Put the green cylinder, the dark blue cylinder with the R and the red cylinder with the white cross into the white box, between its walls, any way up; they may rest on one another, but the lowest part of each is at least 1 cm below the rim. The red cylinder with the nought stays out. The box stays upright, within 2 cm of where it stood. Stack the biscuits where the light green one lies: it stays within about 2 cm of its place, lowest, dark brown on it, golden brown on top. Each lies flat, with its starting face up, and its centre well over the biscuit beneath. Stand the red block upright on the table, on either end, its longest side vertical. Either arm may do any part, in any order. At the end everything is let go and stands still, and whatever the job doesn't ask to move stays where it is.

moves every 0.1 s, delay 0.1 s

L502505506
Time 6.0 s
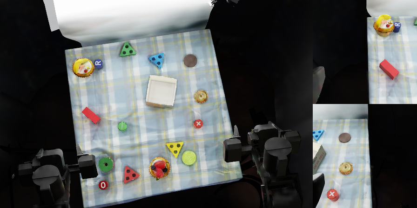C579 R562795297489564576599502513085 L438794281489563577599500514087

L504511513500499499500
L508523528500497499491
L512532538500495499491
L515540546499494499491
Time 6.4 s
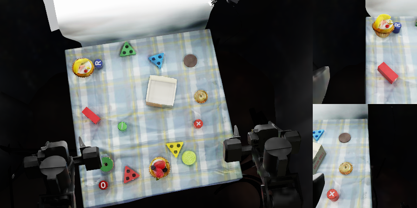C579 R562795297489564576599502513085 L440803291486563576598500517075

L515542549500494499494
L516543551500494499490
L516542551500494499500
L516541551500494499489
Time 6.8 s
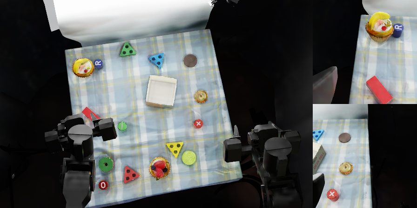C579 R562795297489564576599502513085 L447821310480564574597500525058

L516542551500494499500
L516542551499494499489
L516542551499494499500
L516538548500495499489
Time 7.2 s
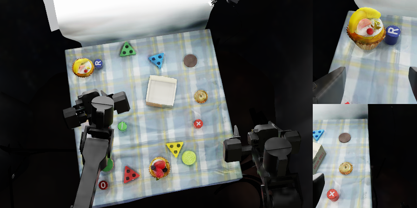C579 R562795297489564576599502513085 L453839330474565571594501533043

L514536544500495499500
L510525532500496499494
L507516522500497499500
L502506510
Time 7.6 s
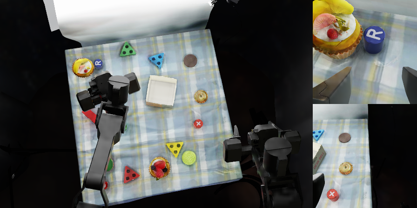C579 R562795297489564576599502513085 L458851343471566569592500538035

L501501503
hold
hold
hold
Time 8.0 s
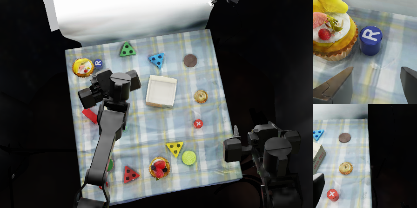C579 R562795297489564576599502513085 L458852344471566569592500539038

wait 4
L499507506
L496514511
L492522516501500500500
L491527519
L494520517501500501500
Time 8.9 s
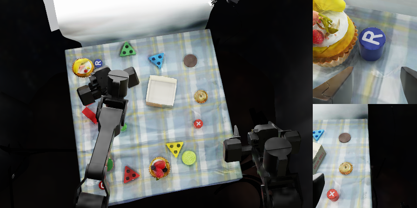C579 R562795297489564576599502513085 L455859350471565570592499539038

L497511513
L501504511502501501500
L501499512503501501500
L501500511503501502500
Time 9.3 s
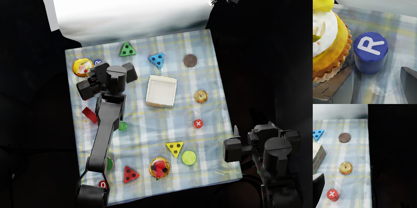C579 R562795297489564576599502513085 L455862355471563572592499539038

L500499511503501502500
L501500511503501501500
L501500512503502501500
L502499511503502501500
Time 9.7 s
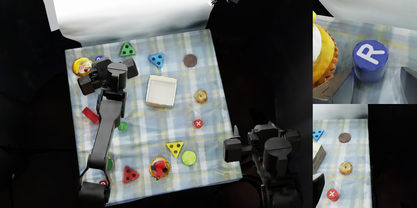C579 R562795297489564576599502513085 L455862359471560575593499537038

L504500510503501501500
L506499509
L508501507501501501500
L505501503
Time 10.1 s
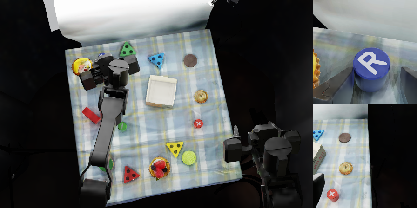C579 R562795297489564576599502513085 L457861363471557577594499535038

hold
hold
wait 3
L499497501498502499500
L497495502495505499500
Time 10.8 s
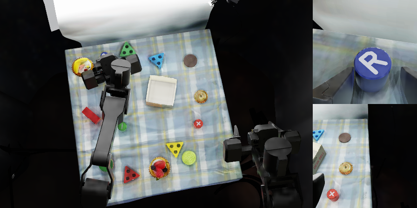C579 R562795297489564576599502513085 L458862363472558577594500535038

L495492503494506499500
L496492502494506499500
L498496501496503499495
L500499500499501499495
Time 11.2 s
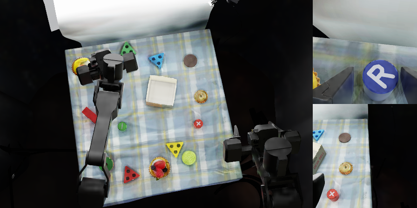C579 R562795297489564576599502513085 L456859364478564574596500528034

L501501500500501500492
L501501500500501500492
L500498501500500500492
L500499500500500500492
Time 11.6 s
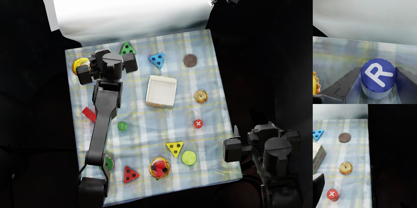C579 R562795297489564576599502513085 L456859364479564574596500527027

L500499500500500500495
L500500500500500500492
L500499501500500500495
L500501500500500500495
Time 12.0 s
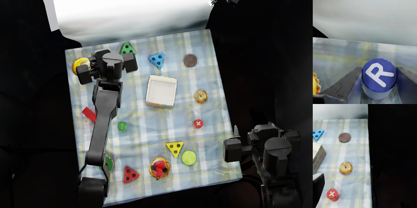C579 R562795297489564576599502513085 L456859364479564574596500527025

L500500500500500500506
hold
hold
hold
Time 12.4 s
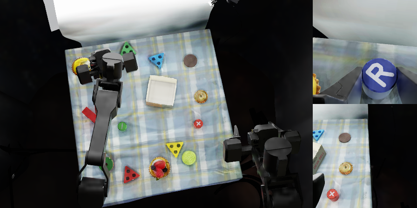C579 R562795297489564576599502513085 L456859364479564574596500527025

hold
L502493497
L504486494
L520474486499506500500
L534466480498510500500
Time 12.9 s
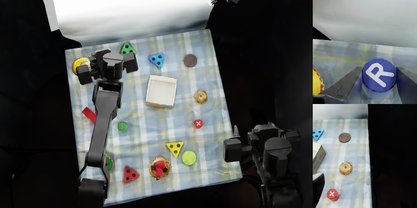C579 R562795297489564576599502513085 L457855362479565574596500527025

L548465475497514500500
L556467473497516500500
L562481470497518500500
L565491470497519500500
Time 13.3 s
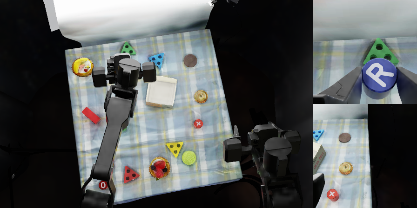C579 R562795297489564576599502513085 L477841353494567574600500508025

L562503471496518501500
L559508473497517501500
L542509480498512501500
L527508487498508500500
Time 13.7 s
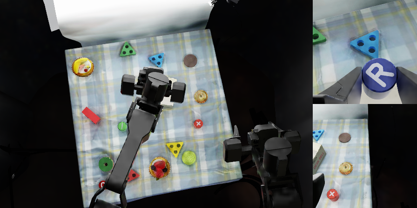C579 R562795297489564576599502513085 L503843340513571569598500481025

L512503495499504500500
L504500498
hold
hold
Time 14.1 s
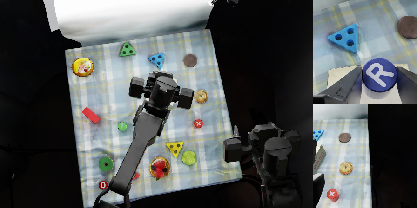C579 R562795297489564576599502513085 L506843339515571568598500478025

hold
L501508501
L501516501
L500526502
L499532501
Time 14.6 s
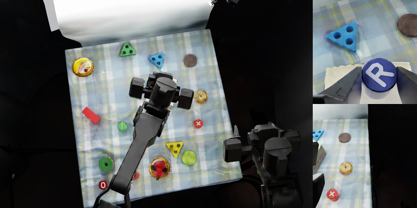C579 R562795297489564576599502513085 L506848339515571569598500478025

L500525501500500500514
L500516500500500500510
L500507500500500500505
L500503500
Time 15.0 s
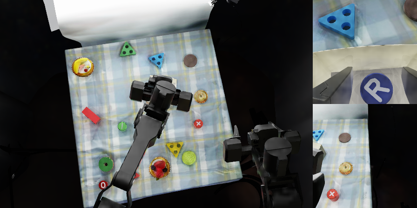C579 R562795297489564576599502513085 L506855339515571569598500478030

L500501500500500500505
hold
hold
hold
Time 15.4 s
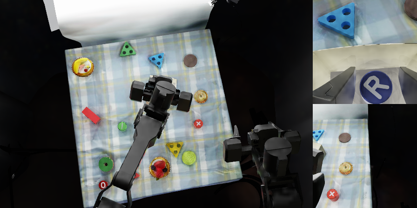C579 R562795297489564576599502513085 L506856339515571569598500478035

hold
L500492500
L500483500
L491477490499499500500
L483473481498499500500
L468478465496499501500
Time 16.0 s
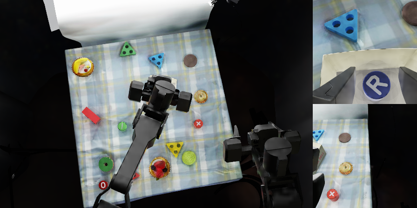C579 R562795297489564576599502513085 L502848336514572568598500479035

L458484455494499502500
L453494449493499502500
L452502448493499502500
L455510450493499501506
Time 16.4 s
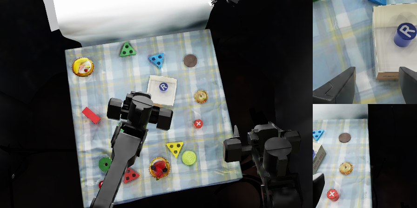C579 R562795297489564576599502513085 L485843316512578561598501480035

L458513454494499501506
L469510467496499501500
L480507478
L493502490
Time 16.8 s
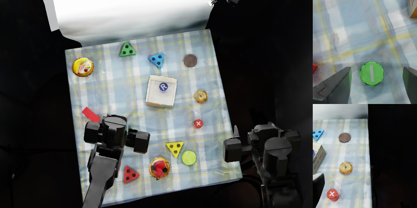C579 R562795297489564576599502513085 L472847302510582556598500482041

L497500497
hold
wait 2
L500507503
L501513507499500500500
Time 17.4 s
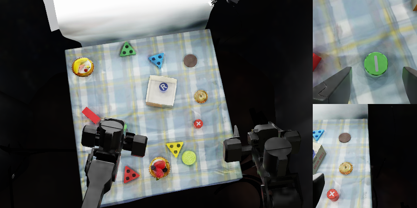C579 R562795297489564576599502513085 L471847302510582557598500482041

L503523510
L503527513
L503524511500501500495
L502518508500500500495
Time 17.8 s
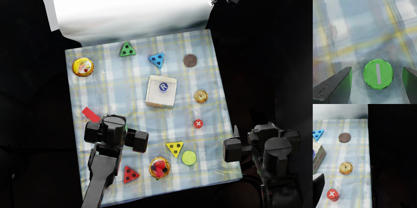C579 R562795297489564576599502513085 L472856305510582556598500482040

L501508505500500500492
L500504501500500500492
L500500500500500500492
L500501500500500500492
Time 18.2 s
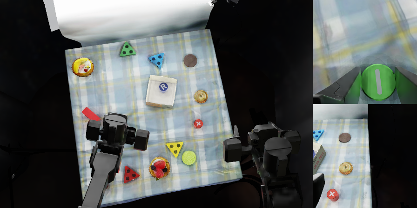C579 R562795297489564576599502513085 L472859307511582556598500481027

L500500500500500500495
L501500500500500500492
L500500500500500500495
L500500500500500500495
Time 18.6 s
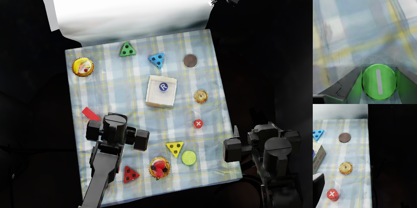C579 R562795297489564576599502513085 L472859307511582556598500481025

L500500500500500500506
hold
L501492499
L502483499
L514466508
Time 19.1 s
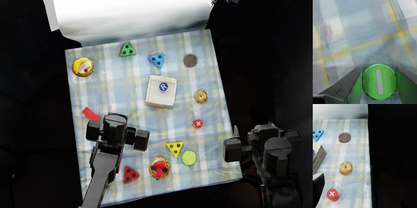C579 R562795297489564576599502513085 L473856306511582556598500481025

L525455518500499499500
L539457529
L546466536500498499500
L549485539500497500500
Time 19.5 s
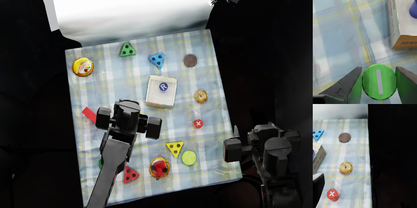C579 R562795297489564576599502513085 L487841318510582556598500482025

L549499539500497499500
L536506530
L523507519
L509503509
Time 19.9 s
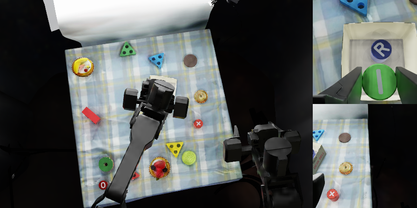C579 R562795297489564576599502513085 L502842330509582556599499485025

L503501503
hold
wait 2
L500507500
L500513500
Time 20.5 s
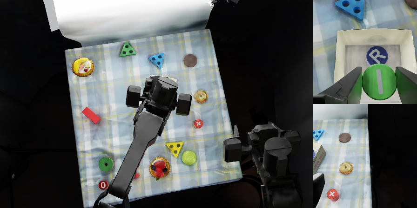C579 R562795297489564576599502513085 L502844330509582556599500485025

L501521500
L500525501
L500521501500499500514
L501514500500500500511
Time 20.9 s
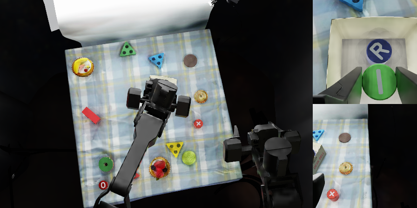C579 R562795297489564576599502513085 L502852330509582556599500485030

L500506500500500500505
L500501500501500500495
hold
hold
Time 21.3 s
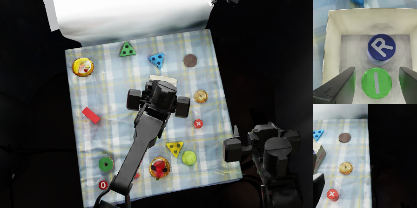C579 R562795297489564576599502513085 L502854330509582557599500485036

hold
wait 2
R496507501498499498500 L499493499
R492515503497498497500 L500486498
R483532506492495497489 L488479493499499500500
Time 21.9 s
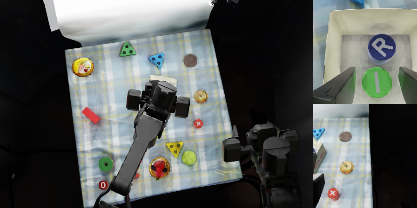C579 R560798297489566575599501514085 L502851330509582557599500486035

R476544508489494497489 L475475487499497500500
R470554510486492497486 L459473479499495501500
R468557510486491497494 L450473474498494501500
R468559511486492496483 L445476471498494501500
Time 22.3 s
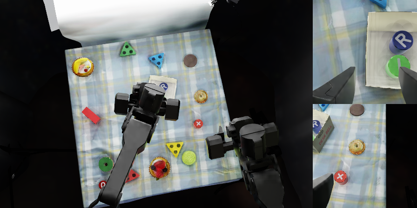C579 R549818301485578561597500524056 L488840323505583556600500491035

R468560511486492495500 L443478471498493500500
R470555510487492496485 L442483470498493500500
R472550510488492496500 L441486469498493500500
R480536507491494497491 L440491469498493501500
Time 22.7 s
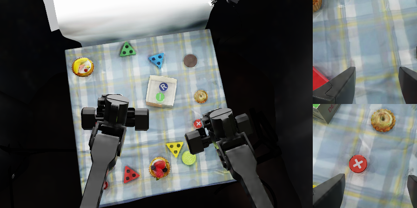C579 R539838304484588545594500533044 L468832313500584554600500501035

R486523505494496498500 L441492469499493500500
R494509503 L444494471498494500500
R497503501 L448495473498494500500
L464498480499496500500
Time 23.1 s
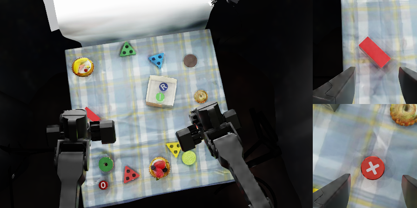C579 R534847305484591537593500538041 L442828300494585552599500511035

L475499487499497500500
L490500494
L497499498
hold
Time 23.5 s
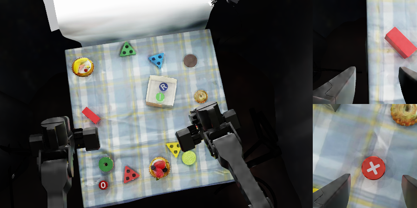C579 R534847305484591537593500538041 L436827297493586551599500514035

hold
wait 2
R499507502501500499500
R498514505
R497524507
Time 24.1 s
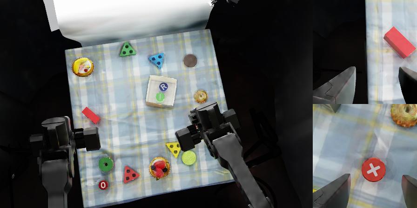C579 R533849306485591538593500538041 L436827297493586551599500513035

R496530508
R497526507500500499495
R498520506500500499495
R499510502499500500492
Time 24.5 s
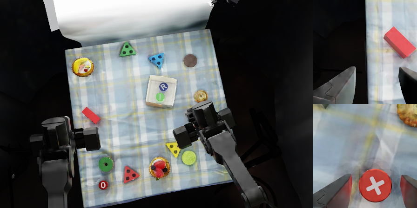C579 R532859309485591539593499538033 L436827297493586551599500513035

R500504500499500500492
R500500499500500500492
R500501500500500500492
R500501500500500500495
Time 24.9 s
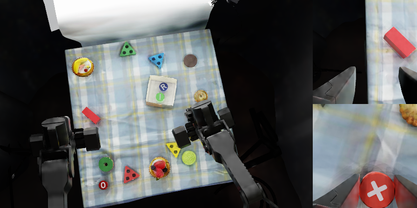C579 R532860309485591538593499538026 L436827297493586551599500513035

R501493498500500500495
R501485497500500500492
R497469500500500500495
R492458502500499500495
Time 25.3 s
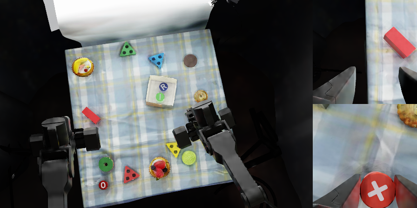C579 R532855309485591538593499538025 L436827297493586551599500513035

R479457512501497500495
R468464521501496500506
R458479530500495500500
R452491536500495500500
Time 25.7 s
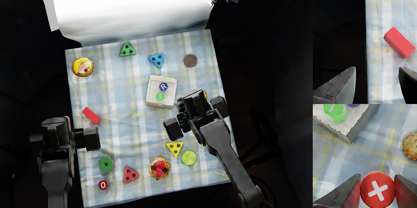C579 R522841315484591538591499542025 L436827297493586551599500513035

R453503535500495500500
R456507531500495500500
R469508522500497500500
R481507515500498500500
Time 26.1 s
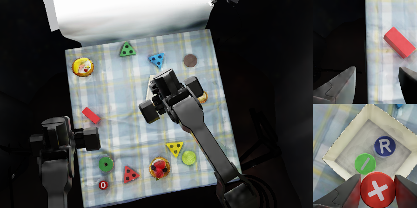C579 R505843328481591536588499548025 L436827297493586551599500513035

R492503507
R498501503
hold
hold
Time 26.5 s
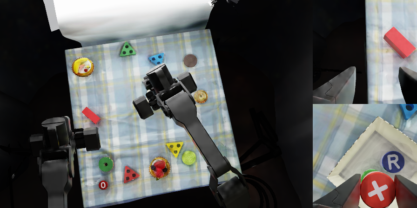C579 R502844330481591536587499549025 L436827297493586551599500513035

R499510501
R499519502
R500521500
R500518500
R500509500500501500514
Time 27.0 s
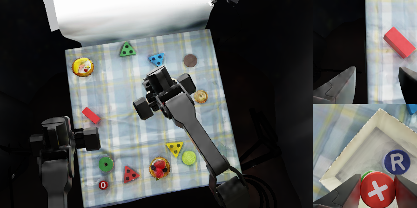C579 R502851330481591536587499549025 L436827297493586551599500513035

R500502500501500500510
R500500500500500500506
R500500500500500500495
hold
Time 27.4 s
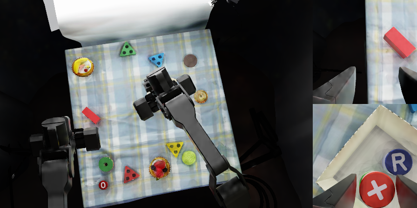C579 R502852331481591536587499549033 L436827297493586551599500513035

hold
hold
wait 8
R501490501
R501480501
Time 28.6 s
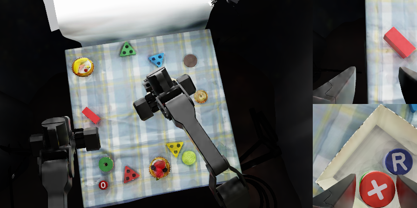C579 R502851331481591536587499549033 L436827297493586551599500513035

R513471512503498502507
R524471521506497503507
R540488536509495505513
R548503544511493506509
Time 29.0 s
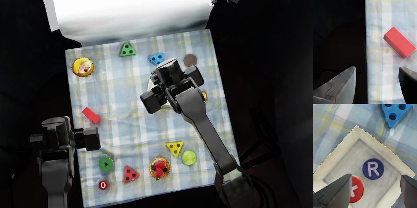C579 R508842337477589540586499551041 L436827297493586551599500513035

R549521545510493506513
R545528542510494506507
R530525529507495505508
R520517519504497503500
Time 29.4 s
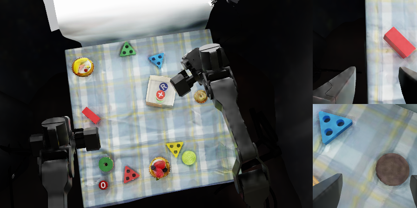C579 R529851355465579550581499558055 L436827297493586551599500513035

R507507508502498501500
R502501503
hold
hold
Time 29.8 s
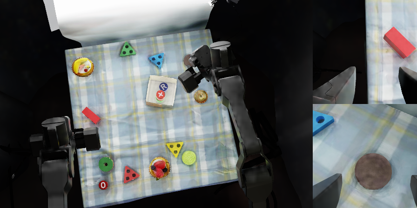C579 R530852357463578551580499559056 L436827297493586551599500513035

hold
R496509504
R494518508
R491525511
R491528513
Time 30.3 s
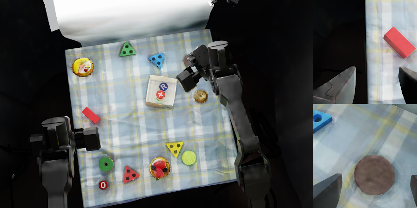C579 R528858359463578551580499560056 L436827297493586551599500513035

R493521511
R496513506
R499505503500500501495
R499500502501500501495
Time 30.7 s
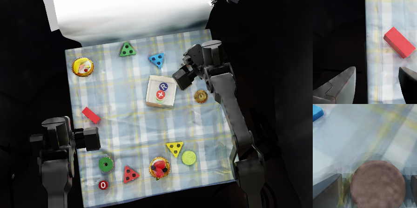C579 R526864362463578551580499560055 L436827297493586551599500513035

R500500500500500501495
R500501500500500500492
R501501500500500500492
R500501500500500500492
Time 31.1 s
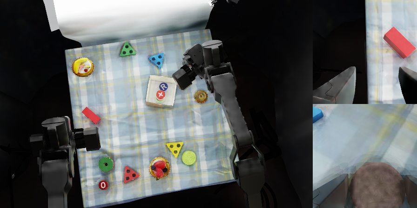C579 R526864362462577551580499560042 L436827297493586551599500513035

R501501500500500500492
R500501500500500500495
R500501500500500500495
R500500500500500500506
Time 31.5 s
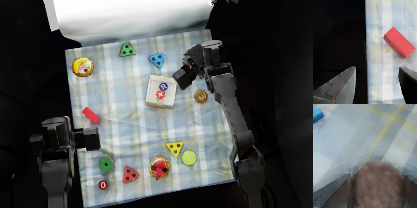C579 R526864362462577551580499560041 L436827297493586551599500513035

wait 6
R501494497
R502487494
R502482476
R500481460500501500500
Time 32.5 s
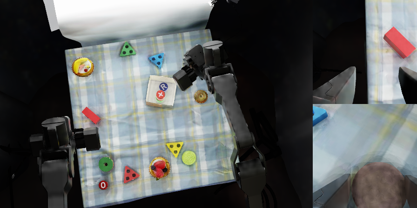C579 R527860358462578551580499560041 L436827297493586551599500513035

R499484443
R497485435500502500500
R497491430
R498495430500502500500
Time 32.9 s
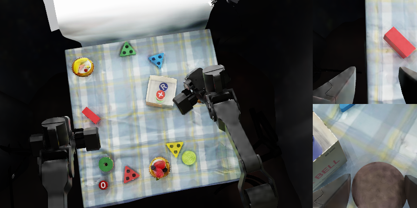C579 R526854334464578551581499559041 L436827297493586551599500513035

R497499430
R497503430499502501500
R497506430
R497508431
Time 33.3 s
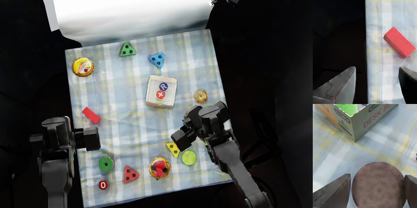C579 R525854305464578552582500557041 L436827297493586551599500513035

R498508438500502500500
R498508445
R499514464
R499519480
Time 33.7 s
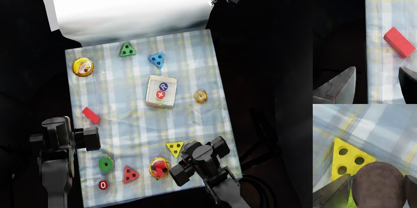C579 R524858283466578552583499555041 L436827297493586551599500513035

R500516494
R499511498
R500506500
hold
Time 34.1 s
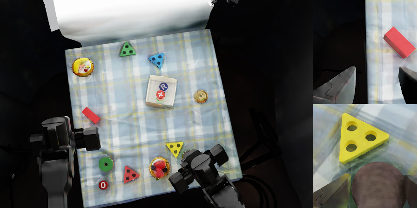C579 R524862282466578553583499556041 L436827297493586551599500513035

hold
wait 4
R500500500500500500514
R499499501500500500512
R500500500500500500508
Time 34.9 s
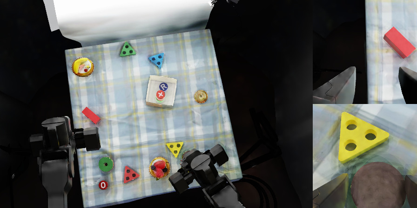C579 R524863282466578553583499556057 L436827297493586551599500513035

hold
hold
hold
hold
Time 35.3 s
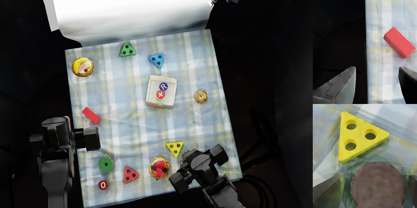C579 R524863282466578553583499556052 L436827297493586551599500513035

R500492501
R501486501
R505478514496503498500
R509474529493506496500
R512473547490508494500
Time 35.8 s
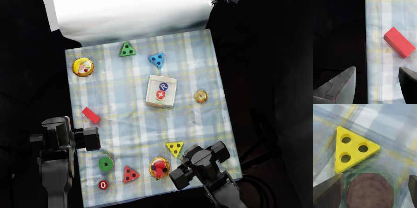C579 R526855287470581550586500551052 L436827297493586551599500513035

R514477556488509493500
R516485562486510493500
R516494563485511493500
R515501559486510494500
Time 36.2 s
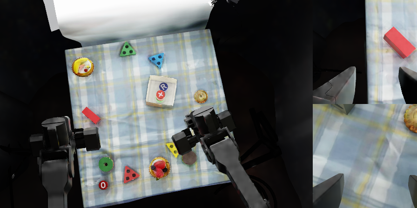C579 R532849311484592537592500540052 L436827297493586551599500513035

R514503555487510495500
R509504539491507496505
R507503525494504498505
R503502511497502499500
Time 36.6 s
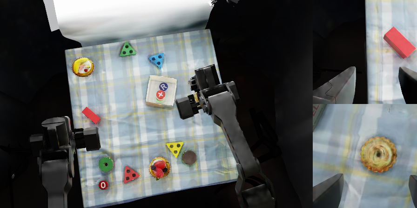C579 R536851328493597525595499531056 L436827297493586551599500513035

R501501504
hold
hold
hold
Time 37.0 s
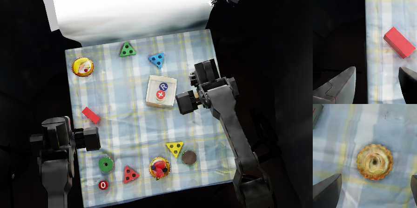C579 R536851329493597524595499530056 L436827297493586551599500513035

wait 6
R499510502
R499520504
R499530505
R498533506
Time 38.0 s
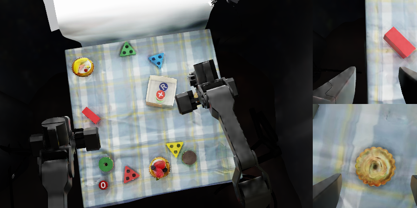C579 R536858330493597524595499530056 L436827297493586551599500513035

R499525505
R500515503
R500505501500500500495
R500502500500500500495
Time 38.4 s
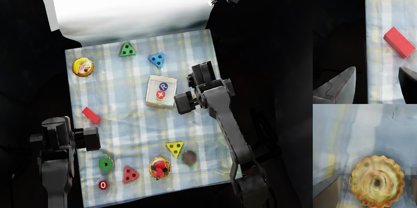C579 R535865331493597524595499530056 L436827297493586551599500513035

R500501500500500500495
R500501500500500500492
R500501499500500500492
R500500499500500500492
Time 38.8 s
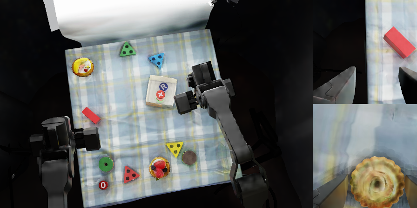C579 R535865331493597524595499530041 L436827297493586551599500513035

R501500500500500500492
R501501500500500500495
R500501500500500500492
R500501499499500500495
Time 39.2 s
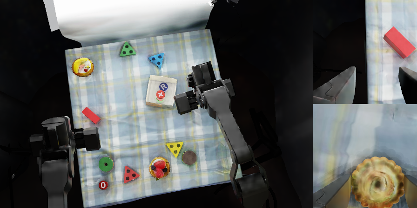C579 R535865331493597525595499530040 L436827297493586551599500513035

R500500500500500500495
R500499501500500500506
hold
hold
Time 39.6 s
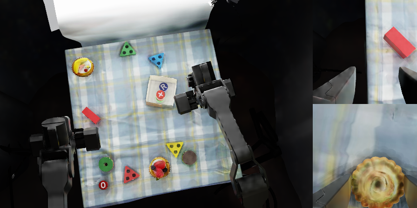C579 R535865331493597524595499530040 L436827297493586551599500513035

hold
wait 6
R499493497
R500485495
R496477478500496500500
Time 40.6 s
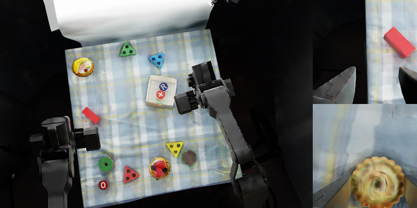C579 R535863330493597523595499530040 L436827297493586551599500513035

R492473463501493500500
R488478445500491500500
R486484437500490500500
R485493433500489500500
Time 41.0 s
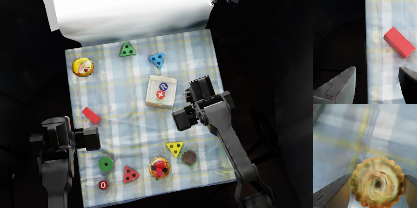C579 R532854314492597523592499538040 L436827297493586551599500513035

R485501432500489500500
R486506438500490500500
R487509444499491500500
R492515464500494500500
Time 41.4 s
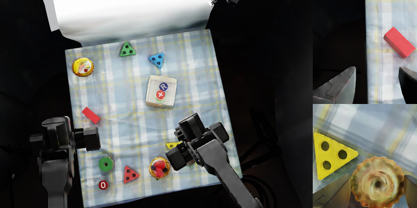C579 R526854286488597521585499553040 L436827297493586551599500513035

R496520480500497500500
R499518494
R499513498
R499506500
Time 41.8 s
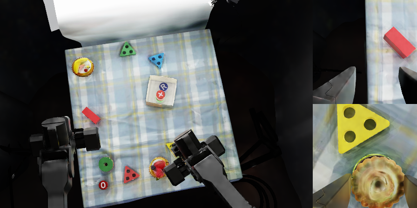C579 R525861281487597521583499555040 L436827297493586551599500513035

hold
hold
hold
R500499501500500500514
R500500500500499500513
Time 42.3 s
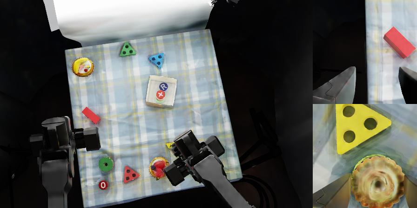C579 R524861281487597521583499555044 L436827297493586551599500513035

R500501499500500500508
hold
hold
hold
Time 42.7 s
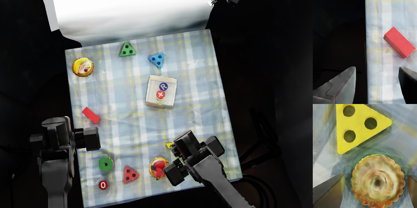C579 R524861281487597521583499555051 L436827297493586551599500513035

hold
R501492501 L501502502499506501500
R502485501 L503504503497512501500
R509472514503503502500 L506509505492525502500
R516465526505507503500 L509513506488536503500
R523461540508510505500 L510514507487543505500
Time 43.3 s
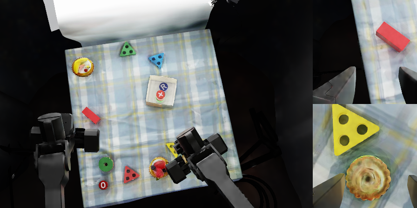C579 R528852286486596525586499551051 L438830299507590543598501482035

R527461545509512505500 L511516508486545507500
R530464550510513505500 L510516508487545510500
R531466552510513504500 L511516508488546511500
R529472549509513503500 L510516508490546513500
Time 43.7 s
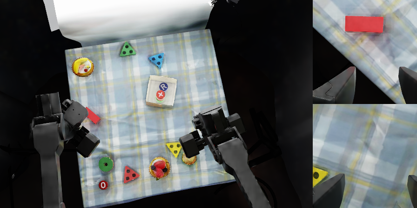C579 R539838306486591539594499535051 L443836302518597517568500427035

R528474547509512503500 L509515508492546514500
R520482534507509502500 L509515508495545515500
R514489523505506502500 L509515509496545516500
R505496510502503501500 L508515510499545517500
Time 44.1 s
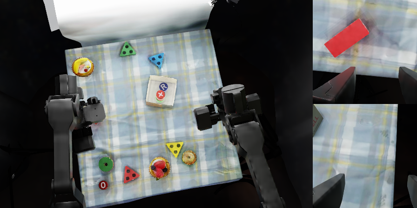C579 R547831320489586550597499523051 L446843305505600501511500401035

R502499504 L509514510501545516500
L508514511503543515500
L508513511505541514500
L505510508504530510500
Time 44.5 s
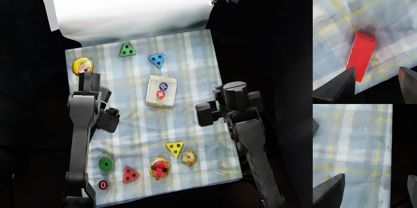C579 R548831321489586550598499522051 L450849309488599506451500413035

L503506505503520507500
L501502502502508503500
hold
hold
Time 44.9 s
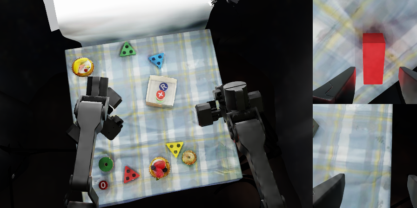C579 R548831321489586550598499522051 L450850310485598512436499423035

hold
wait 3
L499507501
L499515502
L497525503
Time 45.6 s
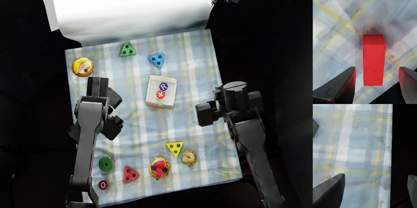C579 R548831321489586550598499522051 L450852310485598512436500423035

L497531504
L497528503500500499495
L498521503500500499495
L499510502500500500492
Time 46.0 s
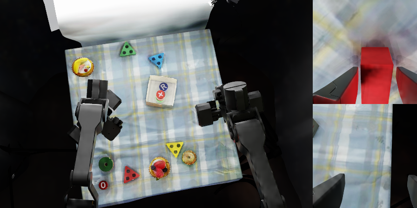C579 R548831321489586550598499522051 L449863311485598512436500423028

L500503501500500500492
L500500500500500500492
L500500500500500500492
L500500500500500500495
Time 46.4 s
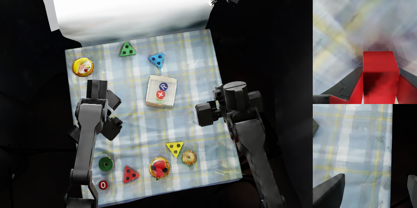C579 R548831321489586550598499522051 L449864311485598512436500423022

L500500500500500500492
L500500500500500500495
L500492499500499500495
L501485498500498500506
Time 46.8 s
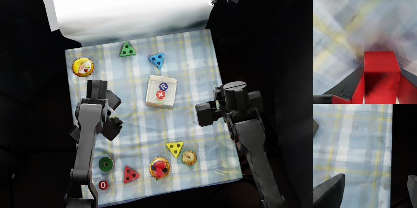C579 R548831321489586550598499522051 L449863311485598512436500423021

L505474494498486497500
L509466490497473494500
L512467487497462491500
L513473485497457490500
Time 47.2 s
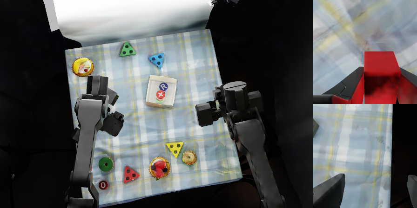C579 R548831321489586550598499522051 L451851308487599505464500407021

L512478487498455489500
L513479487499455489500
L514483490502457486500
L515484494505458483500
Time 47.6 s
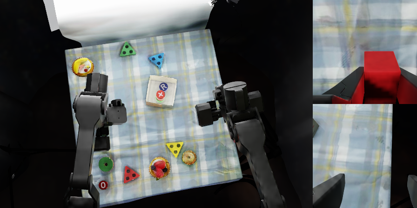C579 R548831321489586550598499522051 L457843303500600500526500403021

L517489501509461479500
L518493506513463477500
L519498511520467475500
L519501515524470475500
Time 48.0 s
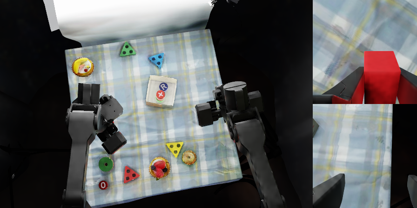C579 R548831321489586550598499522051 L464840305523594524572500430021

L520505519528474476500
L520506521532477478500
L520510522535480480500
L520511524538481482500
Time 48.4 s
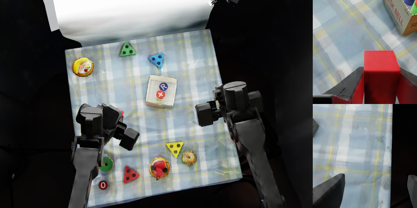C579 R548831321489586550598499522051 L472844314532565569591499459021

L517511522536484485500
L514512519532487488500
L508516513521492493500
L506521507512496497500
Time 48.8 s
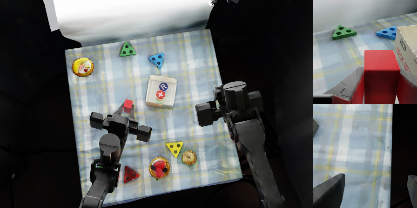C579 R548831321489586550598499522051 L478848321524527593597500475021

L502516503505498499500
L501513501
L499505501
L499502501
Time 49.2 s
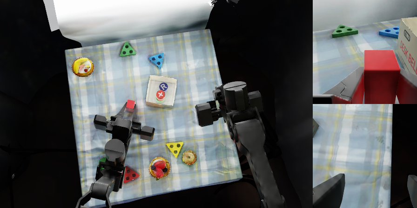C579 R548831321489586550598499522051 L479855323522520596598500478021

hold
hold
hold
L501500500500500500518
L500500500501500500518
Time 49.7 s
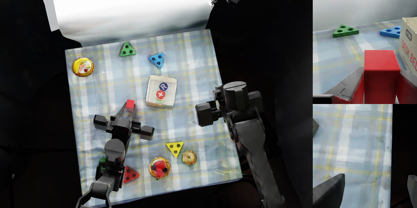C579 R548831321489586550598499522051 L479855323522520596598500478028

L500500500500500500511
hold
hold
hold
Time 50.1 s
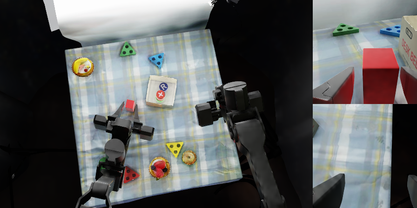C579 R548831321489586550598499522051 L479855323522520596598500478038

hold
L499495495
L498491489
L496478479
L494468472
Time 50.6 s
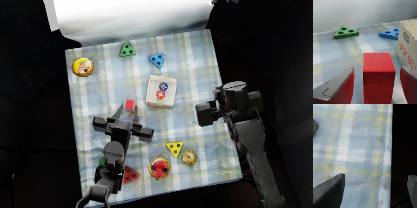C579 R548831321489586550598499522051 L478851319522520596598500478038

L494460472500500500509
L495459474500500500509
L496468482500500500506
L497480488
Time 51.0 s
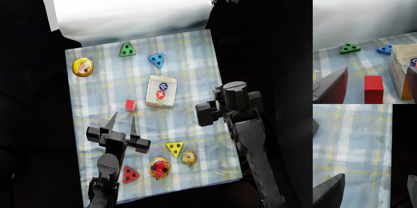C579 R548831321489586550598499522051 L476835309522519596598500478048

L499491495
L500498498
hold
hold
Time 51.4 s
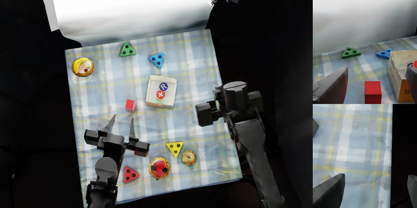C579 R548831321489586550598499522051 L475833308522520596598500478048

hold
hold
hold
hold
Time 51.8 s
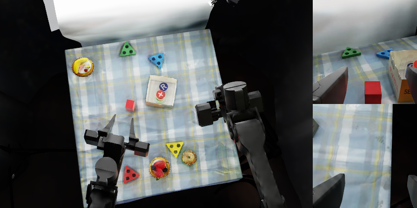C579 R548831321489586550598499522051 L475833308522520596598500478048

hold
hold
hold
hold
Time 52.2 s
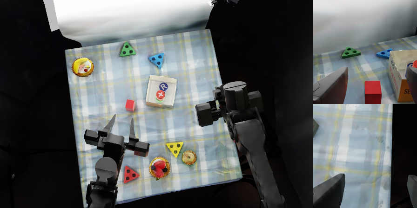C579 R548831321489586550598499522051 L475833308522520596598500478048

hold
hold
hold
hold
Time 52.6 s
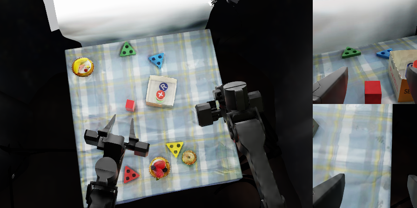C579 R548831321489586550598499522051 L475833308522520596598500478048

done
